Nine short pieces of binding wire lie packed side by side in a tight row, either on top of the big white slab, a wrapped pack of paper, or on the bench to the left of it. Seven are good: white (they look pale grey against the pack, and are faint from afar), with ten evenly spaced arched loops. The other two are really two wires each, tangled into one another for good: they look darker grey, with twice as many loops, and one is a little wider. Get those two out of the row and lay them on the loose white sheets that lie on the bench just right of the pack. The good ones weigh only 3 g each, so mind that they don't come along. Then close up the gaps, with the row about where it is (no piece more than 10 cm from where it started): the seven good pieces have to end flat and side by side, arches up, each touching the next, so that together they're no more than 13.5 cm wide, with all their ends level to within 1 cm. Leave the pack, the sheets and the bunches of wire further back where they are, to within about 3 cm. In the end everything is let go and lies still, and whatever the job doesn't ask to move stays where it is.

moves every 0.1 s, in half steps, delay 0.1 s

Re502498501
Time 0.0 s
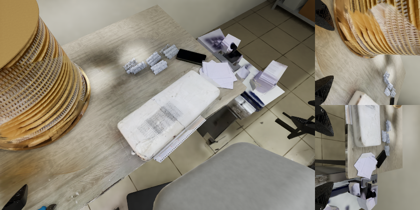C563 R615631318454558567582499557093e625643221 L397631262509557581599501488093e435643172

R502496505500498496500e512492503
R505494509499494491500e523482508
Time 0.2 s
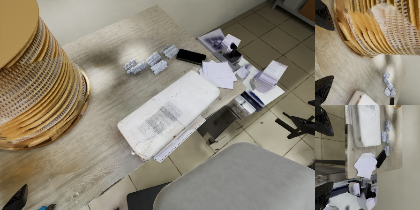C563 R615630318454558567582499557093e625642221 L397631262509557581599501488093e435643172

R507490514497492486500e535472510
R507488518496490483500e546462515
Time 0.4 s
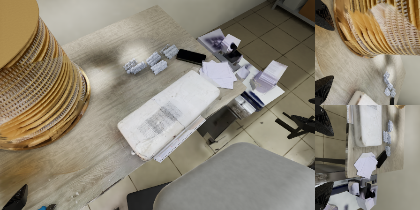C563 R616629319455560566580496559093e628640222 L397631262509557581599501488093e435643172

R505484524496486479500e552452520
R504482528495484476500e554444525
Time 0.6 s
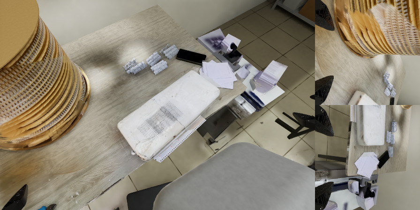C563 R616628321456564563577491563093e633636224 L397631262509557581599501488093e435643172

R499480534496480472500e557434531
R494478539495478470500e556424537
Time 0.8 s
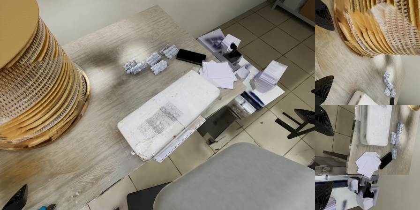C563 R616625325458569560572485568093e639630227 L397631262509557581599501488093e435643172

R487478540494476469500e555414545
R477478544494474469500e549408553
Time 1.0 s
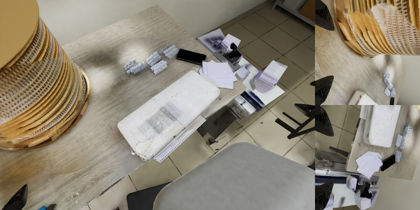C563 R616623329461574555564479574093e645621231 L397631262509557581599501488093e435643172

R466480549494472469500e541402563
R453484550494470467500e530396572
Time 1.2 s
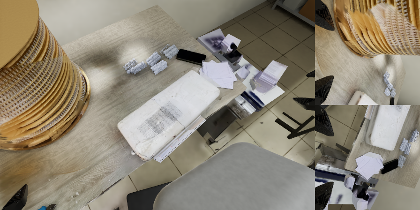C563 R613620334465579550554473580093e649612237 L397631262509557581599501488093e435643172

R442490549493468466500e518394580
R430494548492466468500e504394588
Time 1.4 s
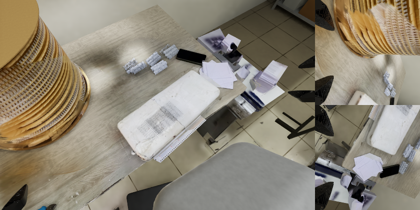C563 R607618339469584545541469586093e652601245 L397631262509557581599501488093e435643172

R418502545492466468500e488396595
R405510540491464470500e473400599
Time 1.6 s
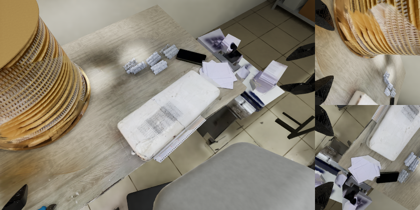C563 R599618344474588540527467591093e652590254 L397631262509557581599501488093e435643172

R393520533490462472500e457408601
R384530527489462474500e444416602
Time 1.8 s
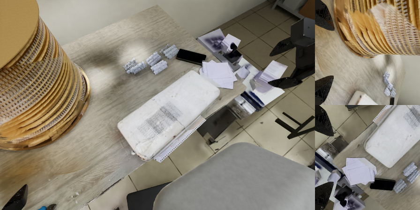C563 R589619348478592534511468594093e649580265 L397631262509557581599501488093e435643172

R380536516489462474500e429424600
R376542506490464476500e418436596
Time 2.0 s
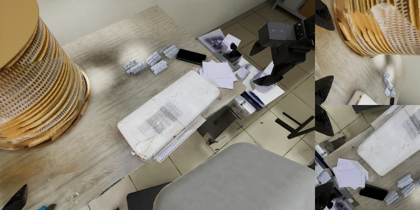C563 R576622351483595528494471596093e643572275 L397631262509557581599501488093e435643172

R371554493489464480500e408448589
R373560483488464482500e402460582
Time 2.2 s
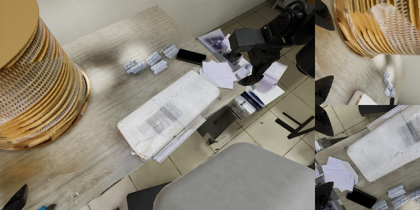C563 R563626351487597523480475595093e634565285 L397631262509557581599501488093e435643172

R377566472488464482500e397470574
R382568461487466484500e395480564
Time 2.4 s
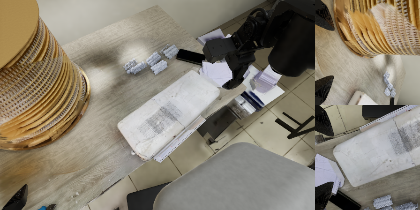C563 R550632349490598517466480592093e623561293 L397631262509557581599501488093e435643172

R388568452488468488500e397488554
R396566447489472491500e401496545
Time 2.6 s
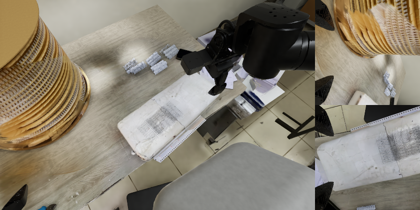C563 R537639345493599512454486588093e613559299 L397631262509557581599501488093e435643172

R409562444489474491500e406502536
R418558443491476492500e412506528
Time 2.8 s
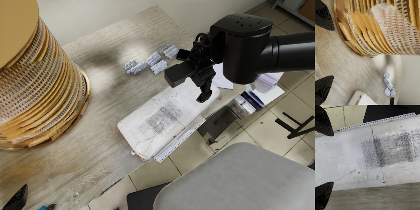C563 R527645339495600508445491583093e603558303 L397631262509557581599501488093e435643172

R429552446492480492500e423508522
R443544450492484494500e435510516
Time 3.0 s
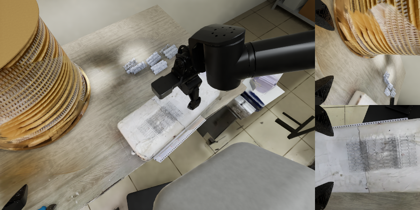C563 R518650333498600504438495578093e594559306 L397631262509557581599501488093e435643172

R455536457493486497500e450508509
R468526469496490498500e465506507
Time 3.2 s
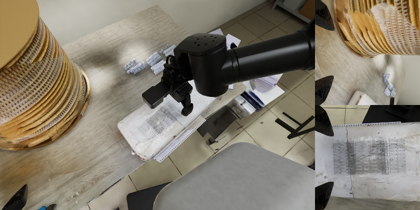C563 R513654328499600502433498575093e588560308 L397631262509557581599501488093e435643172

R482516481e479504504
R494506493e490502502
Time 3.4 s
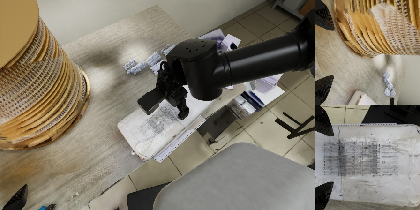C563 R510657326500600501431499573093e585560308 L397631262509557581599501488093e435643172

hold
hold
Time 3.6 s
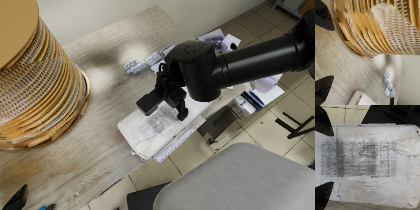C563 R510657325500600500431500572093e584560308 L397631262509557581599501488093e435643172

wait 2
R498508499
R498514499
R499514497
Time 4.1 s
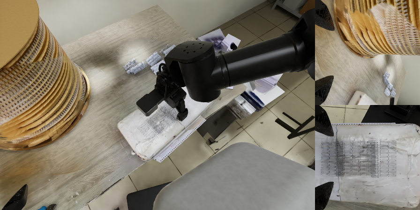C563 R509658325500600501431499573093e584561308 L397631262509557581599501488093e435643172

R501512498
R500512500
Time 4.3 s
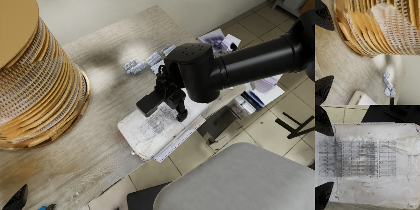C563 R509659325500600500431499573093e584561309 L397631262509557581599501488093e435643172

R500514500
R500512500
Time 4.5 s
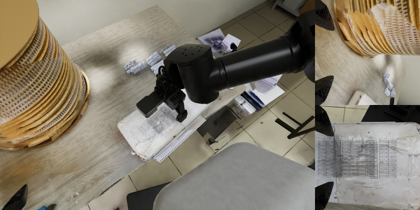C563 R509660325500600500431499573093e583562309 L397631262509557581599501488093e435643172

R501510498
R500510500
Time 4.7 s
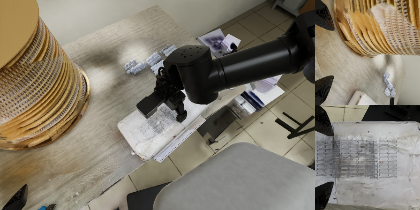C563 R509661325500600500431499573093e583563309 L397631262509557581599501488093e435643172

R501510498
R501508498
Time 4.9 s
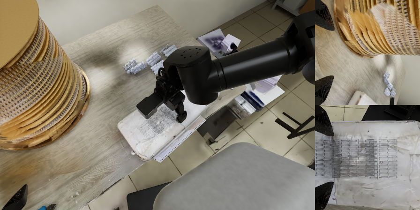C563 R509662325500600500431499573093e583563309 L397631262509557581599501488093e435643172

R501508498
R501508498
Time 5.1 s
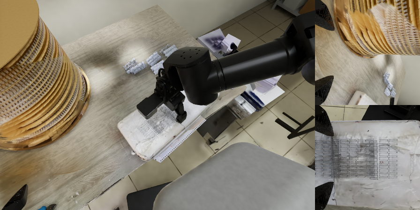C563 R509662325500600500431499573093e583563309 L397631262509557581599501488093e435643172

R500506500
R500506500
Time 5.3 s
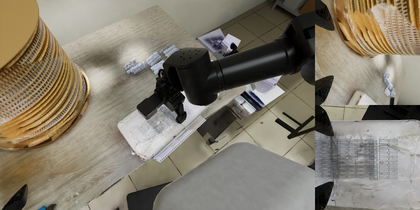C563 R509663325500600500431499573093e583564309 L397631262509557581599501488093e435643172

R500506500
R501506498
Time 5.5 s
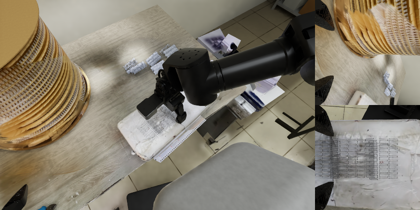C563 R509663325500600500431499573093e583564309 L397631262509557581599501488093e435643172

R500506500
R500508500
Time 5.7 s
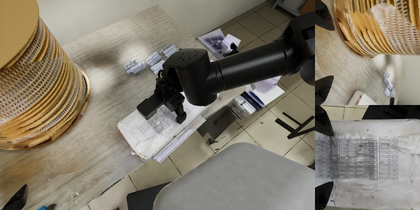C563 R509664325500600500431499573093e583564309 L397631262509557581599501488093e435643172

R500508500
R501506498
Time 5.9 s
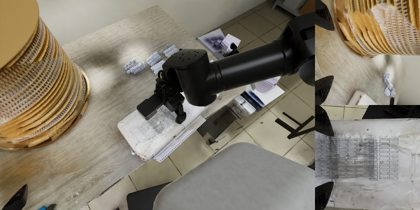C563 R509664325500600500431499573093e583564310 L397631262509557581599501488093e435643172

R501506498
R501506498
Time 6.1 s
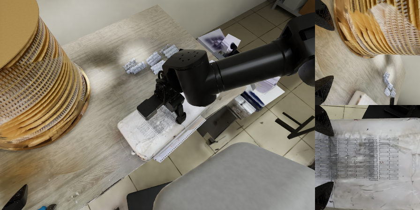C563 R509665325500600500431499573093e582565310 L397631262509557581599501488093e435643172

R503504499
hold
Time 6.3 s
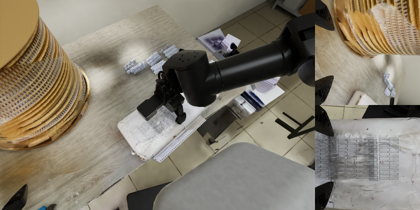C563 R509665325500600500431499573093e582565310 L397631262509557581599501488093e435643172

hold
hold
R500502500498500499486
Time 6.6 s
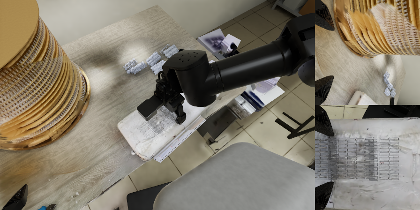C563 R509665325500600501431499573093e582565310 L397631262509557581599501488093e435643172

R501502498498500499486
R500502500500500500488
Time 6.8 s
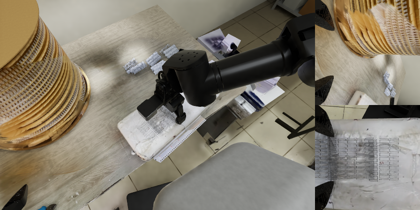C563 R509665325500600500431500573088e582565310 L397631262509557581599501488093e435643172

R500502500500500500494
R500502500500500500495
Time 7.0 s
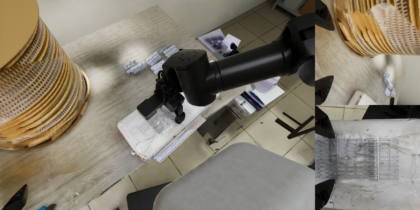C563 R509665325500600500431500573084e582565310 L397631262509557581599501488093e435643172

R500500500500500500495
R500502500500500500495
R500492500500500500505
R500482500
R500474500
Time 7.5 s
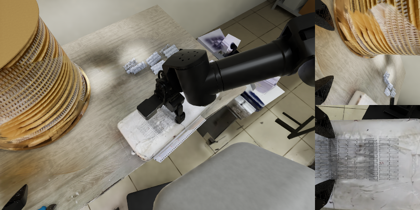C563 R509664325500600500431500573084e583564310 L397631262509557581599501488093e435643172

R499472502
R499474502
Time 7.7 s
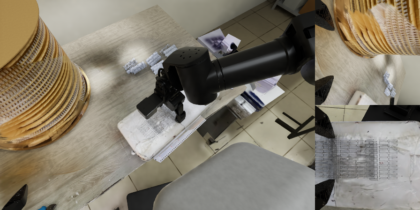C563 R509662325500600500431500573084e583563309 L397631262509557581599501488093e435643172

R499474502
R498482499
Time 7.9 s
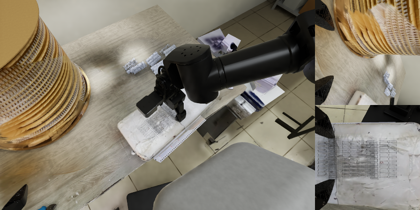C563 R509660325500600500431500573084e583562309 L397631262509557581599501488093e435643172

R498492499
hold
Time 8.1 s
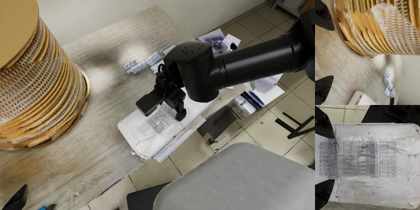C563 R509658325500600500431500573084e583561309 L397631262509557581599501488093e435643172

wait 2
R503496508500502500500e503500499
R509498534500510500500e506504501
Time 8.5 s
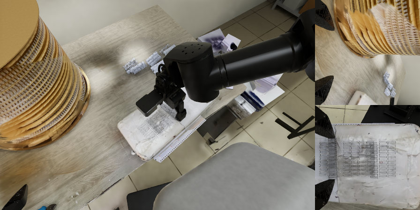C563 R509658325500600500431500573084e584561309 L397631262509557581599501488093e435643172

R520498571499522502500e513510501
R538502599498532504500e521518502
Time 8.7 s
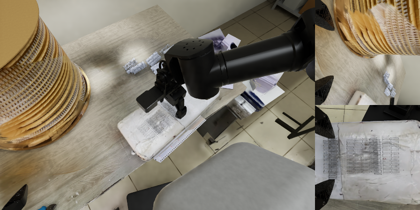C563 R510658329500600500435500576084e584562309 L397631262509557581599501488093e435643172

R561504622498540504500e527522503
R587506637497546501500e529526504
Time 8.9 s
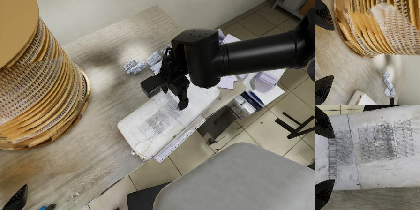C563 R515657340498600499444500583084e587563309 L397631262509557581599501488093e435643172

R612508645498550499500e531530504
R636510640500554500500e534530501
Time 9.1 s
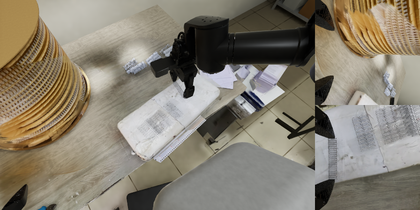C563 R524657355498600499459500591084e590566309 L397631262509557581599501488093e435643172

R657512627500554500500e535528500
R670510611499552497500e533528499
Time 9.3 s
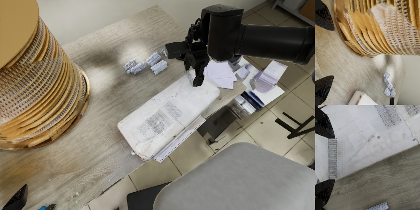C563 R538658369497600499477500597084e593569309 L397631262509557581599501488093e435643172

R674508591500548496500e529528497
R662508569502542496500e528524496
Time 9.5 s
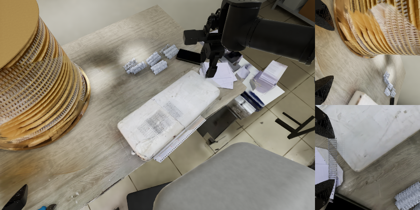C563 R556658379498600499495501600084e596571309 L397631262509557581599501488093e435643172

R643506548502536496500e523520497
R612506528499526497500e516516498
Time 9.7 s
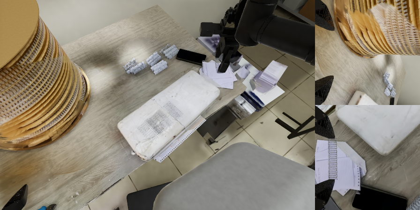C563 R572659386499600500509500600084e599573309 L397631262509557581599501488093e435643172

R568504514499514497500e509510499
R528504505501506498500e503506499
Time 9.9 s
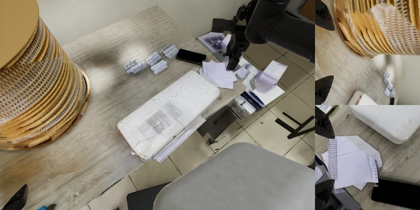C563 R581659388500600500517500599084e601574308 L397631262509557581599501488093e435643172

R506504501
R503504499
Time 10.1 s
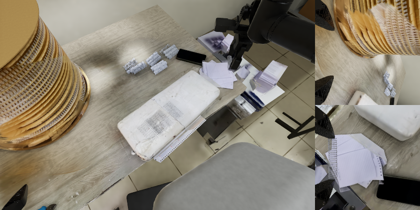C563 R584659389500600500518500598084e601575308 L397631262509557581599501488093e435643172

hold
hold
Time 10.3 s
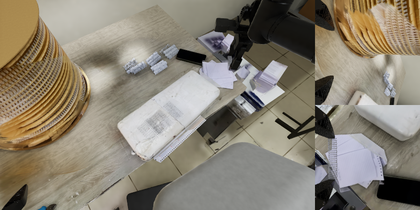C563 R584659389500600500518500598084e601575308 L397631262509557581599501488093e435643172

hold
R499548502e489528506
R499634502e473574512
R501662492e469588513
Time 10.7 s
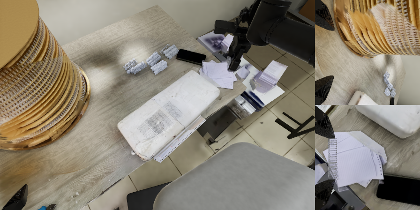C563 R583666390500600502518498598084e600579309 L397631262509557581599501488093e435643172

R504596484e481554505
R502522496
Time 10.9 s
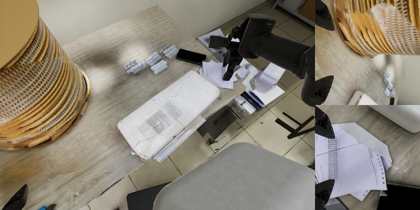C563 R584681389500600500518500598084e598586310 L397631262509557581599501488093e435643172

hold
hold
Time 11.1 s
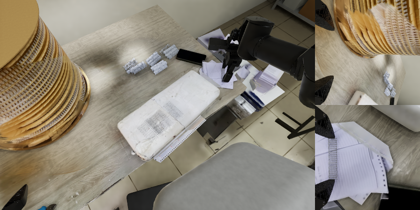C563 R584682389500600500518500598084e598587310 L397631262509557581599501488093e435643172

hold
hold
R500498500500500500514
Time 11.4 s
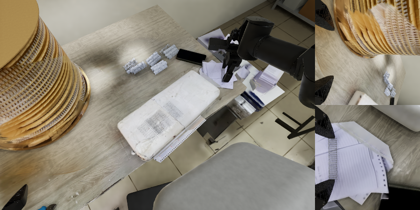C563 R584682389500600500518500598084e597587310 L397631262509557581599501488093e435643172

R500498500500500500510
R500486500500500500508
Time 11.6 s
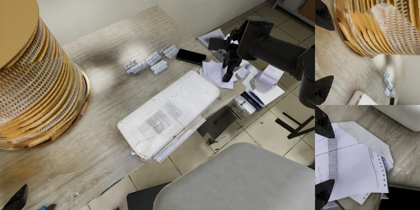C563 R584682389500600500518500598087e597587310 L397631262509557581599501488093e435643172

R500474500
R501468503
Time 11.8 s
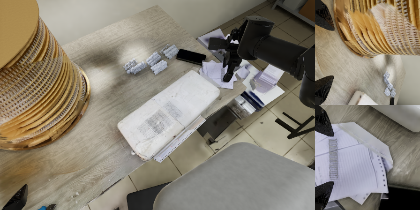C563 R583681388500600500518500598092e598586310 L397631262509557581599501488093e435643172

R502468501
R502474501
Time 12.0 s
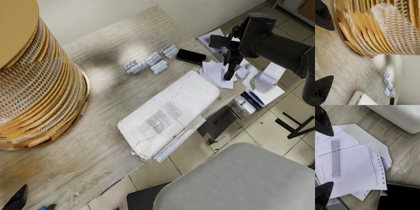C563 R584678389500600500518500598093e598585310 L397631262509557581599501488093e435643172

R502472501
R502470501
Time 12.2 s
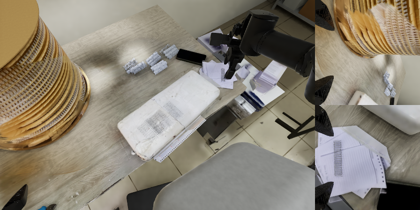C563 R584675389500600500518500598093e599583310 L397631262509557581599501488093e435643172

R502466501
R500468500
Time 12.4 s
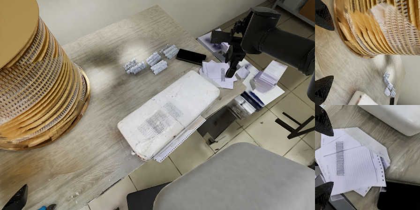C563 R584672389500600500518500598093e599582309 L397631262509557581599501488093e435643172

R500468500
R500468500
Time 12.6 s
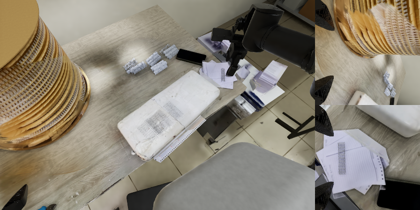C563 R583669389500600500518500598093e600580309 L397631262509557581599501488093e435643172

R502468501
R502468501
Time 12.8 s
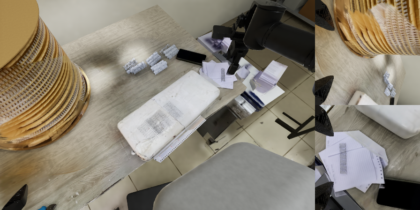C563 R583666389500600500518500598093e600578309 L397631262509557581599501488093e435643172

R502478501
R502490501
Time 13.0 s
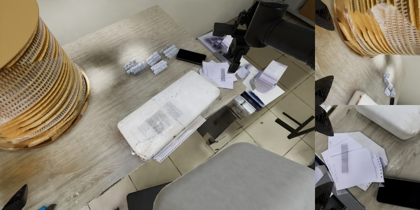C563 R583663389500600500518500598093e601577309 L397631262509557581599501488093e435643172

R503498497
hold
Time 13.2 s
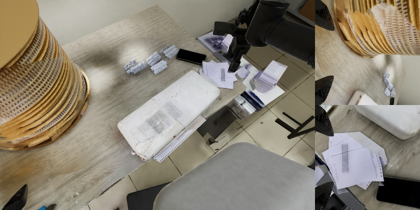C563 R583663389500600500518500598093e601577309 L397631262509557581599501488093e435643172

hold
hold
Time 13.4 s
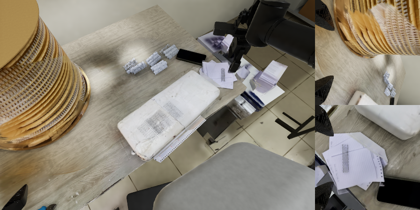C563 R584663389500600500518500598093e601577309 L397631262509557581599501488093e435643172

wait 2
R486500498500498500500e493500501
R443500491499490502500e483496504
R381498478498480504500e471490507
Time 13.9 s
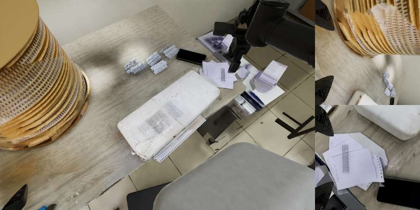C563 R582663388500600500517500599093e600576309 L397631262509557581599501488093e435643172

R329496458499468506500e459484509
R297494431499460508500e453480508
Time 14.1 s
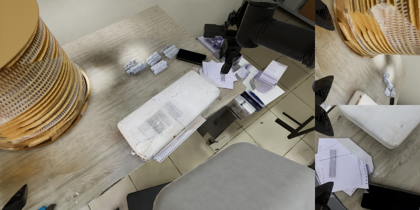C563 R568663385499600500509501600093e597575310 L397631262509557581599501488093e435643172

R285490402499454506500e447478506
R282488373500450504500e441474505
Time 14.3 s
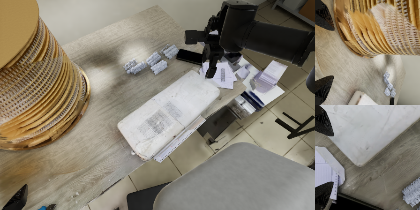C563 R548662377497600499495501600093e592573310 L397631262509557581599501488093e435643172

R298486347498448504500e436474501
R325488328500446500500e437474499
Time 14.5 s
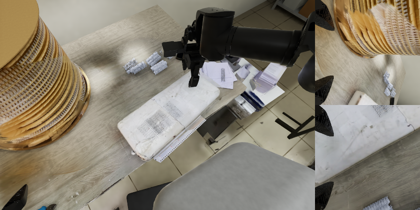C563 R526661363496600498477501597093e586571311 L397631262509557581599501488093e435643172

R358490322503446499500e439476496
R390492323503448497500e442476493
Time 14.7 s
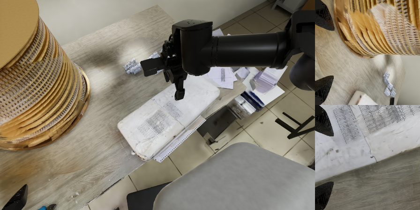C563 R509660346496600498460501591093e579568311 L397631262509557581599501488093e435643172

R426492342503456497500e449480492
R450494366503462497500e457484493
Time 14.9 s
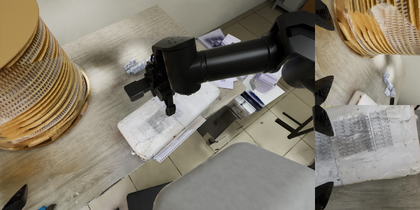C563 R500660328498600498445500583093e574566310 L397631262509557581599501488093e435643172

R472498403503470497500e466488492
R484498441501482498500e478492495
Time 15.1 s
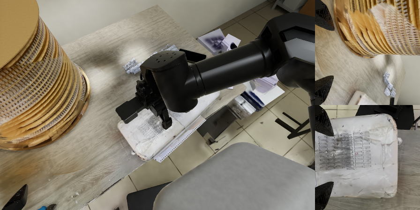C563 R496659316499600499435500576093e570565309 L397631262509557581599501488093e435643172

R494498478501494498500e490498498
R497498497
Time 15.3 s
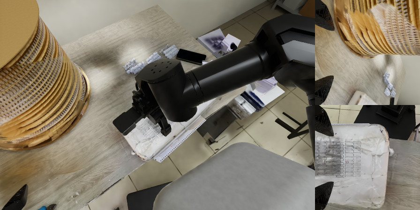C563 R495659311500600500431500572093e568564309 L397631262509557581599501488093e435643172

R497500497
R497500497
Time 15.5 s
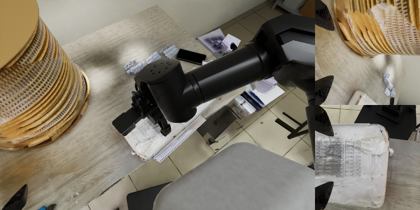C563 R495659311501600500431500572093e568564309 L397631262509557581599501488093e435643172

R497500497
hold
hold
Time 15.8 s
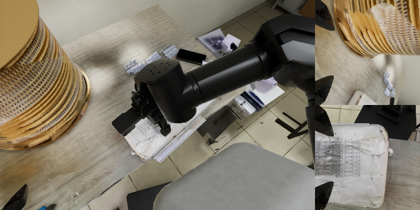C563 R494659311500600500431500572093e568564309 L397631262509557581599501488093e435643172

hold
R501506498
R500510500
R500512500
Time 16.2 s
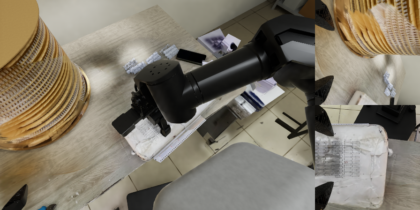C563 R494660311500600500431500572093e568564309 L397631262509557581599501488093e435643172

R499512502
R499510502
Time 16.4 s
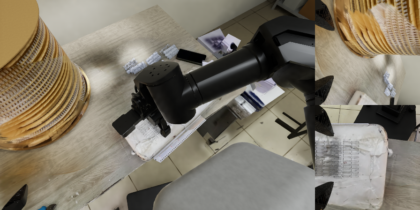C563 R494661311500600500431500572093e568565309 L397631262509557581599501488093e435643172

R498510504
R500508504e504518506
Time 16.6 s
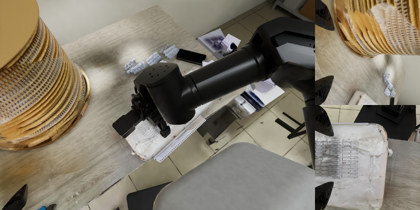C563 R494662310501600500430501572093e567566309 L397631262509557581599501488093e435643172

R501508503e507520505
R501508498
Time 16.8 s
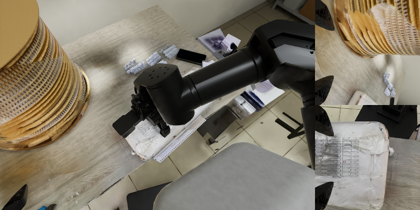C563 R494662311501600500431500572093e567567309 L397631262509557581599501488093e435643172

R500506500
hold
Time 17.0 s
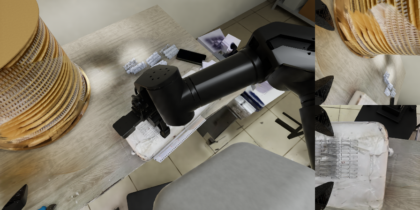C563 R494663311501600500431500572093e567568310 L397631262509557581599501488093e435643172

R501504503
R501506503
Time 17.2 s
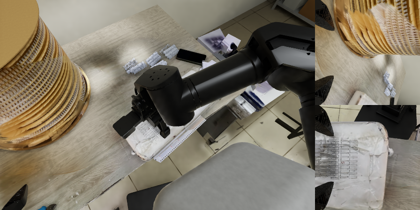C563 R494663311501600500430501572093e567568310 L397631262509557581599501488093e435643172

R501506503
R501506503
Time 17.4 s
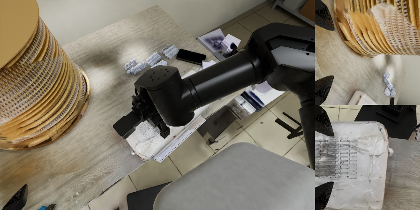C563 R494664311500600500431500572093e567569310 L397631262509557581599501488093e435643172

R500506504e505516504
R500506504e505516504
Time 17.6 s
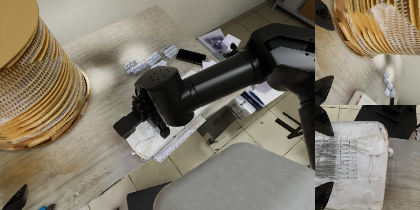C563 R494664311501600500430500572093e567569310 L397631262509557581599501488093e435643172

R501506498
R502504501
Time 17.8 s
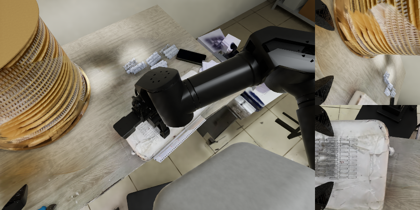C563 R494665311501600500431500572093e568571310 L397631262509557581599501488093e435643172

R501504503
hold
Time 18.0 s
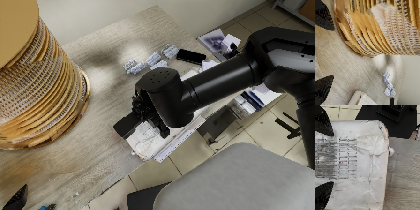C563 R494665311501600500431501572093e568571310 L397631262509557581599501488093e435643172

hold
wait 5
R500500500500500500486
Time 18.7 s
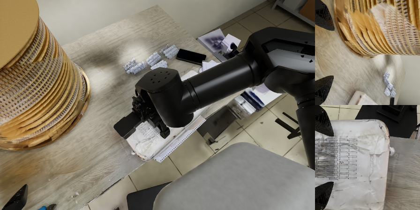C563 R494665311501600500431500572093e568571310 L397631262509557581599501488093e435643172

R500500500500500500486
R500500500500500500488
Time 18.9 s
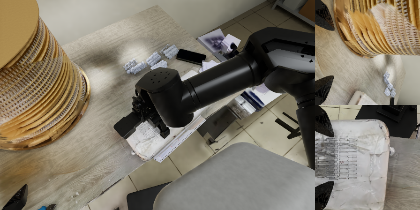C563 R494665311500600500431500572088e568571310 L397631262509557581599501488093e435643172

R502504501500500500494
R502504501500500500495
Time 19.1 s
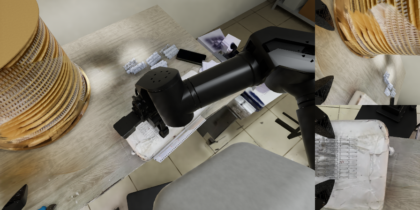C563 R494665311500600500431500572084e568571310 L397631262509557581599501488093e435643172

R503504499500500500495
R503504499500500500495
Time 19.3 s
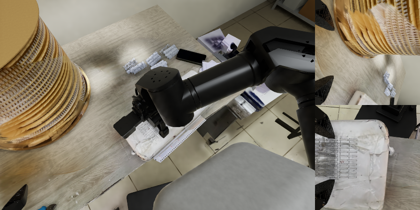C563 R494665311500600500431500572084e568571310 L397631262509557581599501488093e435643172

R502496501500500500505
R502486501
R503478499
R498472499
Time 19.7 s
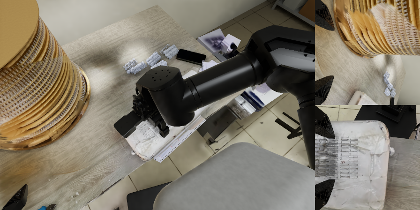C563 R494664311500600500431500572083e568570310 L397631262509557581599501488093e435643172

R498472499
R500474500
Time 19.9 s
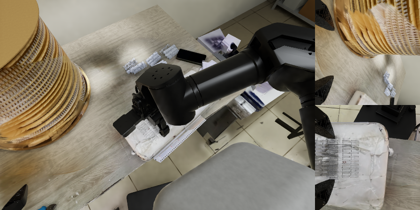C563 R494661311500600500431500572083e569569310 L397631262509557581599501488093e435643172

R500482500
R500492500
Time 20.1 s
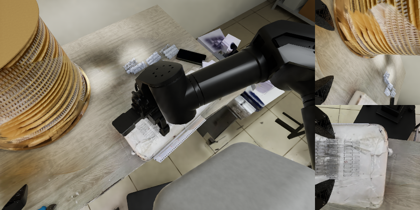C563 R494659311500600500431500572083e569568310 L397631262509557581599501488093e435643172

hold
hold
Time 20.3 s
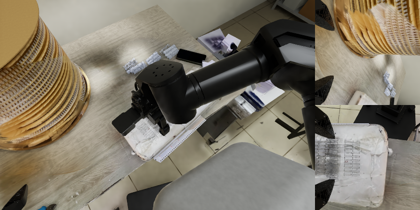C563 R494659311500600500431500572083e569568310 L397631262509557581599501488093e435643172

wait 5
R501500509500504500500e500500500
R504500532499510502500e508504501
R512500570499520502500e518508503
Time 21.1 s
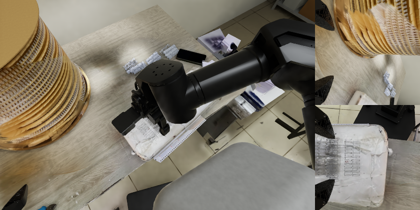C563 R494658312500600500432500573083e570567310 L397631262509557581599501488093e435643172

R525502604497530503500e526512505
R542506631497538503500e533516505
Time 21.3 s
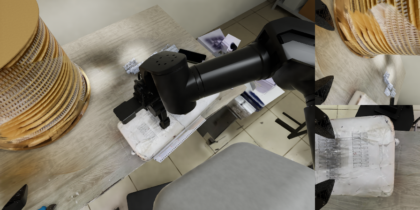C563 R496658320499600499438500578083e572568310 L397631262509557581599501488093e435643172

R567506654497544503500e539518506
R594508664497546501500e543520505
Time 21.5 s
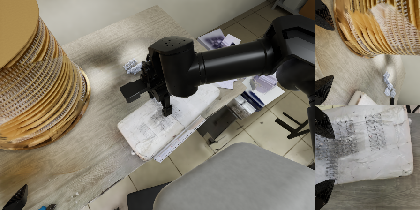C563 R500658334497600498449500586083e575569311 L397631262509557581599501488093e435643172

R624510668500550500500e546522504
R651512662500550500500e547522502
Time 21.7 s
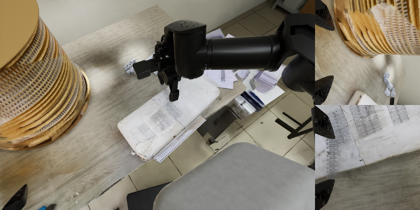C563 R511658351496600498464501593083e580571311 L397631262509557581599501488093e435643172

R674510648499550497500e548522501
R687508627500548496500e544522499
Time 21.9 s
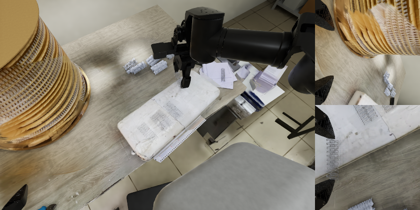C563 R526659368496600498481501598083e585573311 L397631262509557581599501488093e435643172

R687508601502544496500e542520498
R679506576502538494500e538518497
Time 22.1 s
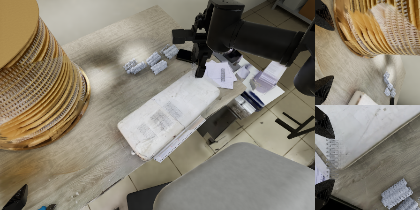C563 R545659380497600499497501600083e589575311 L397631262509557581599501488093e435643172

R656504553501532494500e529516497
R617504532500524496500e519514497
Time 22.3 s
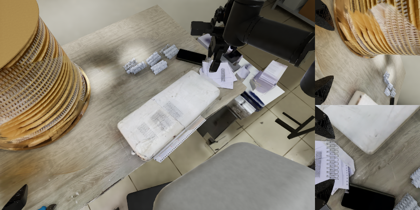C563 R563659387498600500510500600083e593577311 L397631262509557581599501488093e435643172

R572504515499514497500e512508498
R528506505e503504499
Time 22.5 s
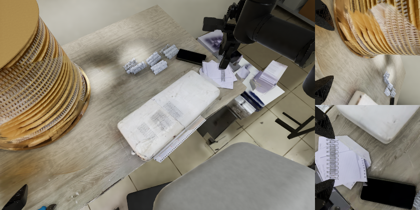C563 R573659390499600500517500599083e595578310 L397631262509557581599501488093e435643172

R506506501
R501506498
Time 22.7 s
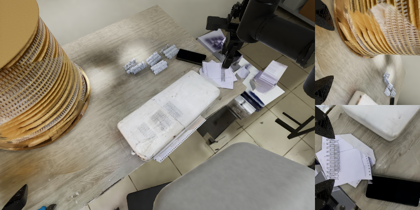C563 R575659390500600500519500598083e595578310 L397631262509557581599501488093e435643172

R501504498
R501504498
R501504498
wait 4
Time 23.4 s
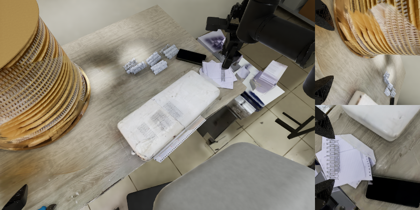C563 R575659390500600500518500598083e595578310 L397631262509557581599501488093e435643172

hold
R498546504e490524504
R498632504e473574506
R503658493e472588505
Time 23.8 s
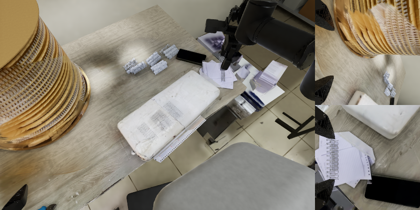C563 R575666392500600501518499598083e593582311 L397631262509557581599501488093e435643172

R504596484e485550500
R502520496
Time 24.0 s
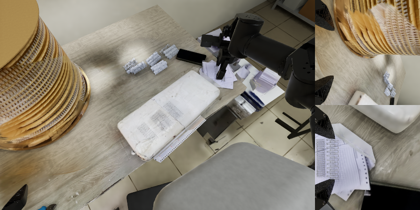C563 R575681390500600500518500598083e591589311 L397631262509557581599501488093e435643172

hold
hold
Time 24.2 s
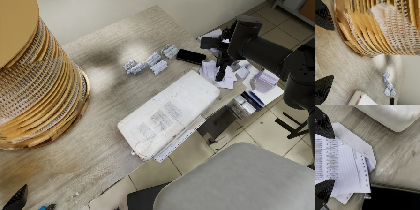C563 R575682390500600499518501598083e590590311 L397631262509557581599501488093e435643172

hold
R501498503500500500514
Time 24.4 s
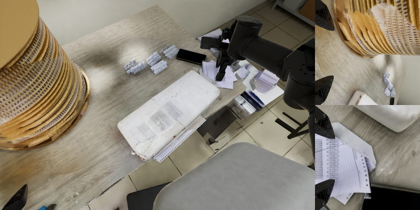C563 R575682390500600499518501598083e590590311 L397631262509557581599501488093e435643172

R501498503500500500510
R500486500500500500508
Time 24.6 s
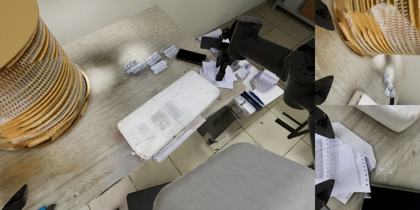C563 R575682390500600500518500598086e590590311 L397631262509557581599501488093e435643172

R500476500
R500466504
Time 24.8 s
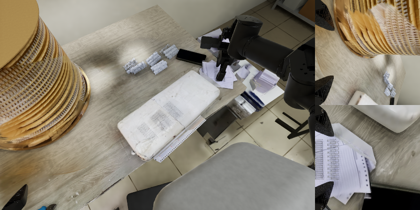C563 R575681390500600499518501598092e591590311 L397631262509557581599501488093e435643172

R501466503
R501472503
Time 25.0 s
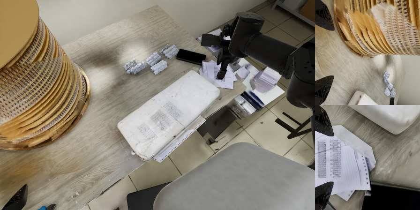C563 R575678390500600499518501598092e591588311 L397631262509557581599501488093e435643172

R501472503
R502470501
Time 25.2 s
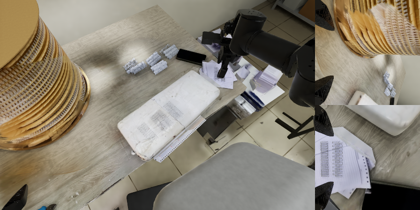C563 R575675390500600499518501598092e592586311 L397631262509557581599501488093e435643172

R501466503
R501466503
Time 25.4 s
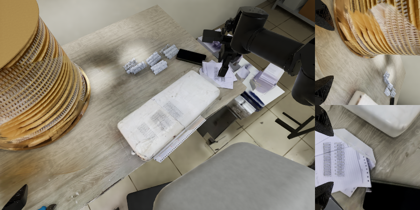C563 R575672390500600499518501598092e593585311 L397631262509557581599501488093e435643172

R501468503
R503468503
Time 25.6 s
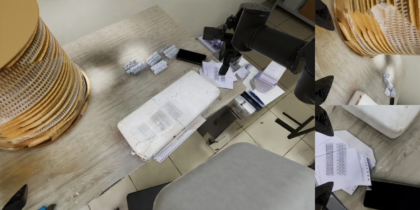C563 R575669390500600499518501598092e593583311 L397631262509557581599501488093e435643172

R503468503
R501466503
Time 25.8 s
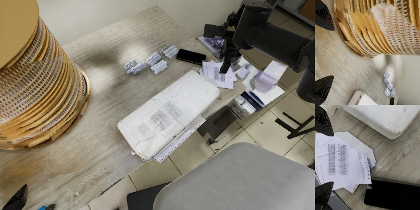C563 R575666390500600499518501598092e594582311 L397631262509557581599501488093e435643172

R501476503
R501488503
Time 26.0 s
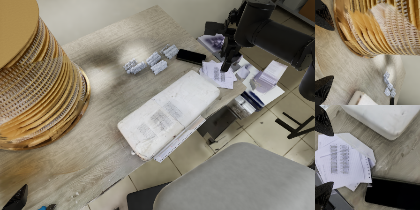C563 R575664390500600499518501598092e594580311 L397631262509557581599501488093e435643172

R502496501
hold
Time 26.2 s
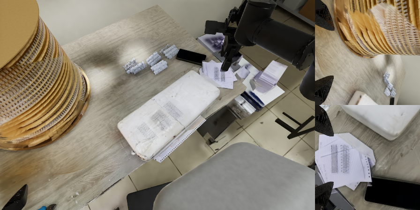C563 R575663390500600499518501598092e594580311 L397631262509557581599501488093e435643172

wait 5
R494500498500498500500e503498499
R473500491500492500500e503494499
R446500479500482500500e503490499
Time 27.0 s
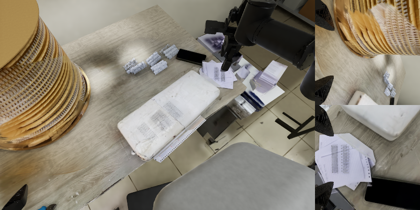C563 R574663390500600499517501599092e594579311 L397631262509557581599501488093e435643172

R418498467500472500500e501486498
R400494453499464502500e501482498
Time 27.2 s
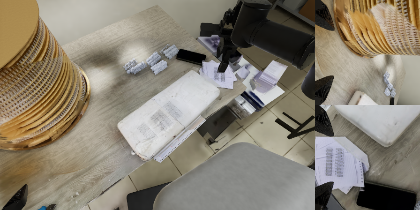C563 R568663387500600499510501600092e595578310 L397631262509557581599501488093e435643172

R389492440499458502500e501478498
R386492426499456502500e501478498
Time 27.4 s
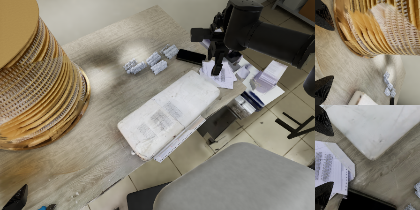C563 R558662382500600499496501600092e595576310 L397631262509557581599501488093e435643172

R386490410499452502500e500476496
R391490399502450501500e500476496
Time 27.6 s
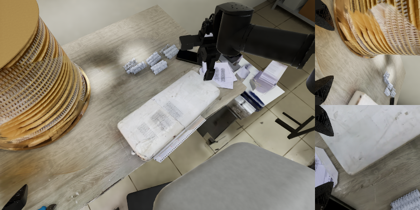C563 R546662374500600498480502598092e595574310 L397631262509557581599501488093e435643172

R404488394502452501500e500476496
R417488389500454500500e500478496
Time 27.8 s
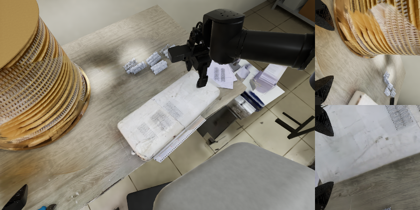C563 R536661363500600499463501593092e595572310 L397631262509557581599501488093e435643172

R432488393502456501500e500478496
R446492401502460501500e502480496
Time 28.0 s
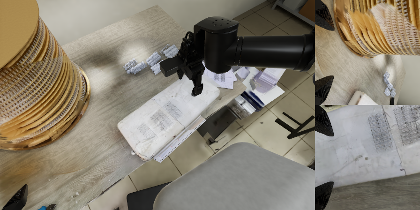C563 R528660352500600499449501586092e595569309 L397631262509557581599501488093e435643172

R462494415500468500500e500484496
R475494437502476501500e501490498
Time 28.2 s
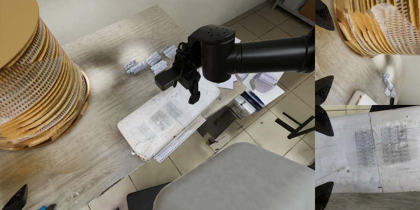C563 R523659342500600499438501578092e595568309 L397631262509557581599501488093e435643172

R484496461502486501500e501494498
R494498484e498498499
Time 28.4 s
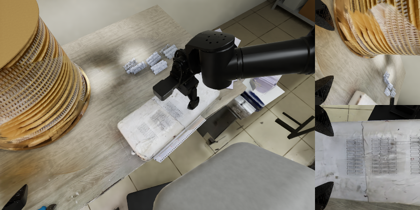C563 R521659337500600500432500574092e595567308 L397631262509557581599501488093e435643172

R497498497
hold
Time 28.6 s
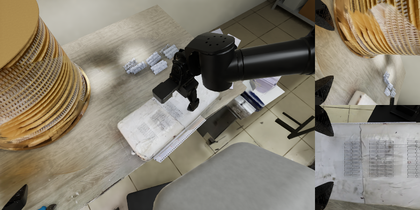C563 R521658336500600500431500573092e595566308 L397631262509557581599501488093e435643172

hold
hold
R498510499500500500460
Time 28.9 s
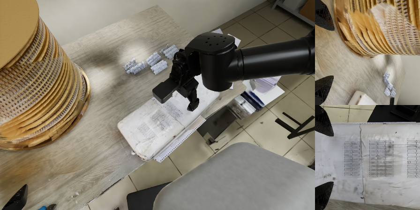C563 R521658336500600500431500573092e595566308 L397631262509557581599501488093e435643172

R499520497500498500460
R496524490498498499464
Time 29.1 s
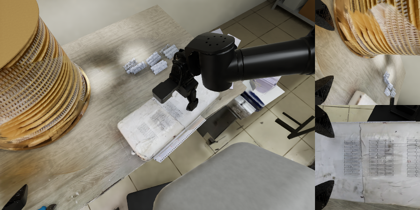C563 R520659336500600501431499573079e595567308 L397631262509557581599501488093e435643172

R491520485498500499480
R484512482498500499494
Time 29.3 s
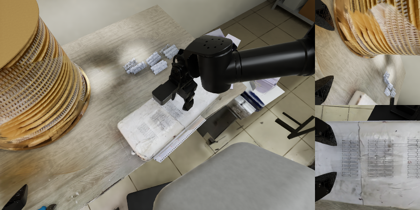C563 R520661335500600500431500573054e594568309 L397631262509557581599501488093e435643172

R483506480
R481502479
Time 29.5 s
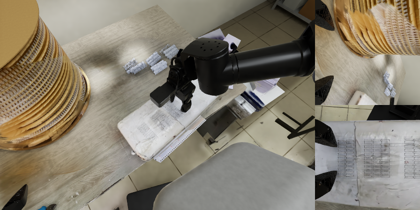C563 R518662334500600500431500573051e593568309 L397631262509557581599501488093e435643172

R483502480
R488502486
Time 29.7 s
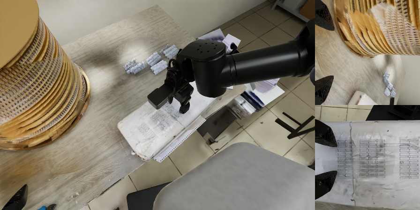C563 R516662332500600500431500573051e592568309 L397631262509557581599501488093e435643172

R490504487
R488504486
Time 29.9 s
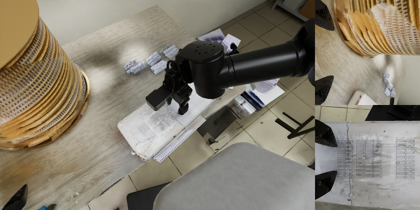C563 R515661331500600500431500573051e591568310 L397631262509557581599501488093e435643172

R487504486
R488504486
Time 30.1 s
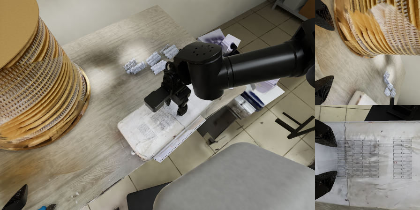C563 R514662330500600500431500573051e590568310 L397631262509557581599501488093e435643172

R488504486
R490502487
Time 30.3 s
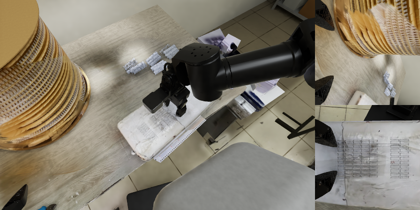C563 R513662329500600500431500573051e589568310 L397631262509557581599501488093e435643172

R491502490
R491504490
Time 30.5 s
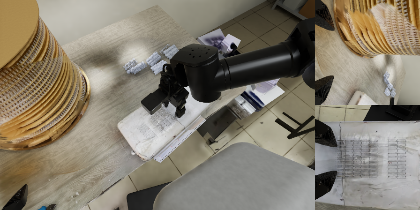C563 R512662328500600500431500573051e588568310 L397631262509557581599501488093e435643172

R491504490
R493504491
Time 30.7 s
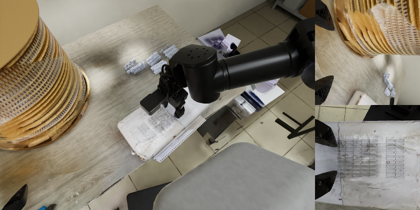C563 R512662327500600500431500573051e587568310 L397631262509557581599501488093e435643172

R493502491
R495502491
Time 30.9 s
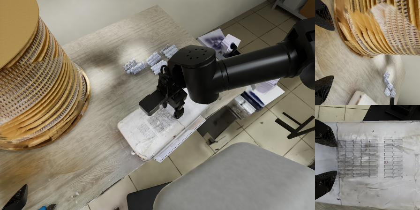C563 R511662327500600500431500573051e586568310 L397631262509557581599501488093e435643172

R495504491
R496504494
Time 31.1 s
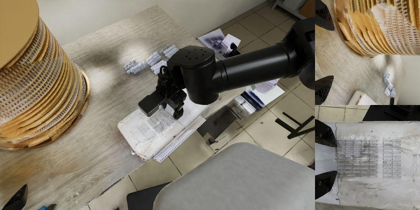C563 R510661326500600500431500573051e586568310 L397631262509557581599501488093e435643172

R495504491
R496502494
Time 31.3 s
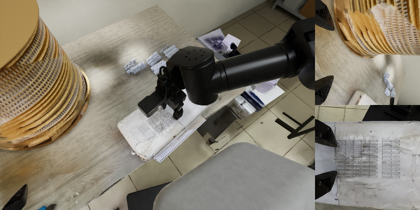C563 R510662326500600500431500573051e586568310 L397631262509557581599501488093e435643172

R497502492
R497504492
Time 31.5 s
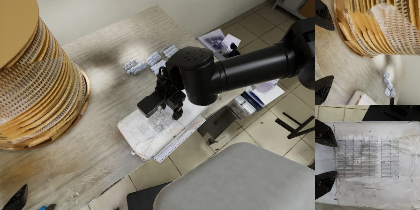C563 R510662326500600500431500573051e585568310 L397631262509557581599501488093e435643172

R494504493
R494504493
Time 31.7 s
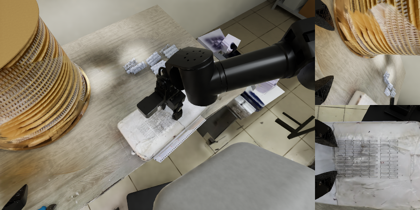C563 R509662325500600500431500573051e585568310 L397631262509557581599501488093e435643172

R496502494
R496502494
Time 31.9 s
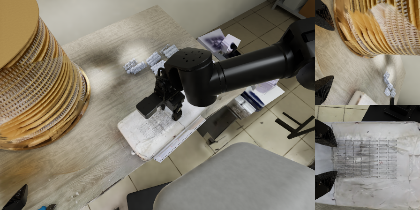C563 R509662325500600500431500573051e585568310 L397631262509557581599501488093e435643172

R496502494
R494504493
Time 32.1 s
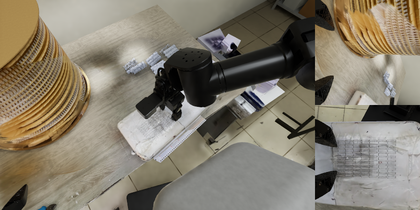C563 R509661324500600500431500573051e584568310 L397631262509557581599501488093e435643172

R496504494
R500504496
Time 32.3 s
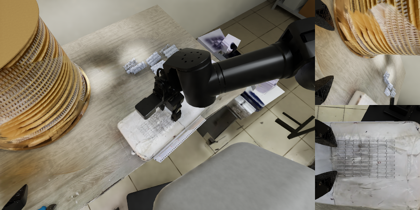C563 R508662324500600500431500573051e584568310 L397631262509557581599501488093e435643172

hold
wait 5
R505498504500500500540
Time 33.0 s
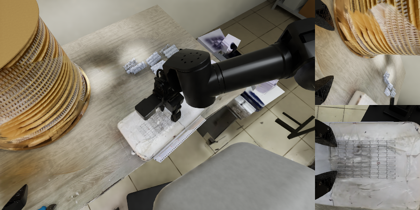C563 R508662324500600500431500572051e584569310 L397631262509557581599501488093e435643172

R509494510500500500540
R512484512503500499533
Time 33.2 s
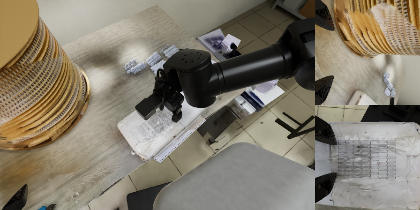C563 R509662324500600499431500572069e584568310 L397631262509557581599501488093e435643172

R510472513503500499515
R507468509500500500505
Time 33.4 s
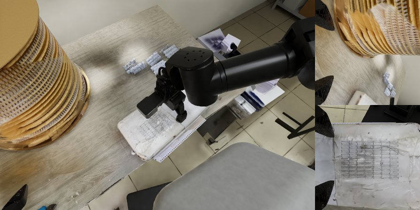C563 R510660325500600500431501572091e586568310 L397631262509557581599501488093e435643172

R506468511
R507468514
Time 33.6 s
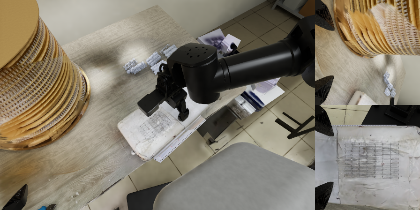C563 R511658325501600499431501572093e587566310 L397631262509557581599501488093e435643172

R505468513
R505468513
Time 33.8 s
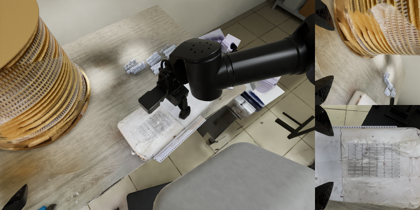C563 R512655326500600499431501572093e588565309 L397631262509557581599501488093e435643172

R502480510
R501490507
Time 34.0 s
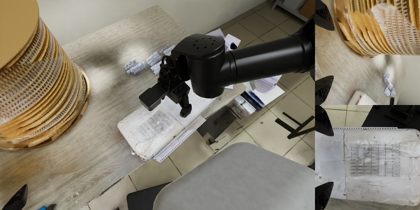C563 R512652327500600499431501572093e588563309 L397631262509557581599501488093e435643172

R501496503
R499496502
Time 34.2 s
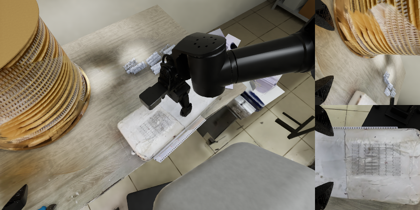C563 R512652327500600499431501572093e589563309 L397631262509557581599501488093e435643172

R499496502
R499496502
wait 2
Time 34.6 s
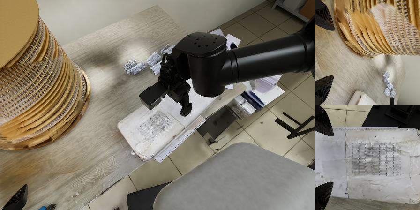C563 R512652327500600500431500573093e589563309 L397631262509557581599501488093e435643172

hold
hold
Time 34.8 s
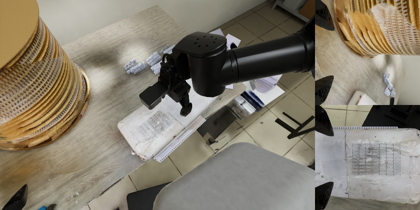C563 R512652327500600500431500572093e589563309 L397631262509557581599501488093e435643172

hold
hold
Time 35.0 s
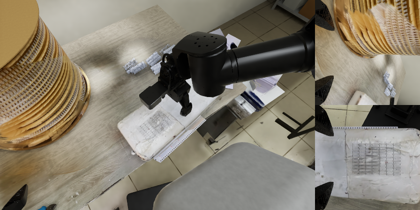C563 R512652327500600500431500573093e589563309 L397631262509557581599501488093e435643172

hold
hold
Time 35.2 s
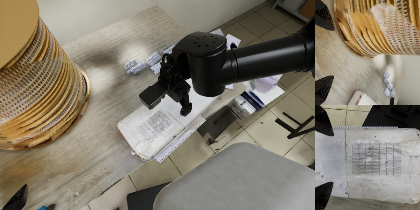C563 R512651327500600500431500573093e589563309 L397631262509557581599501488093e435643172

hold
hold
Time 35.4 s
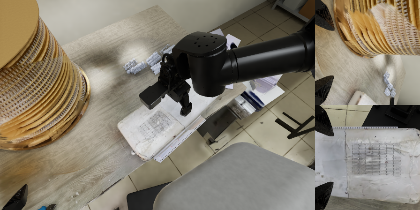C563 R512651327500600500431500573093e589563309 L397631262509557581599501488093e435643172

hold
hold
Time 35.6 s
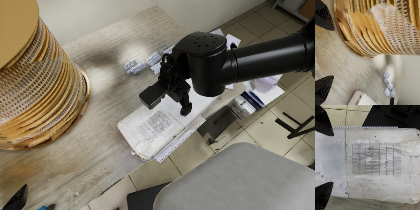C563 R512651327500600500431500573093e589563309 L397631262509557581599501488093e435643172

done
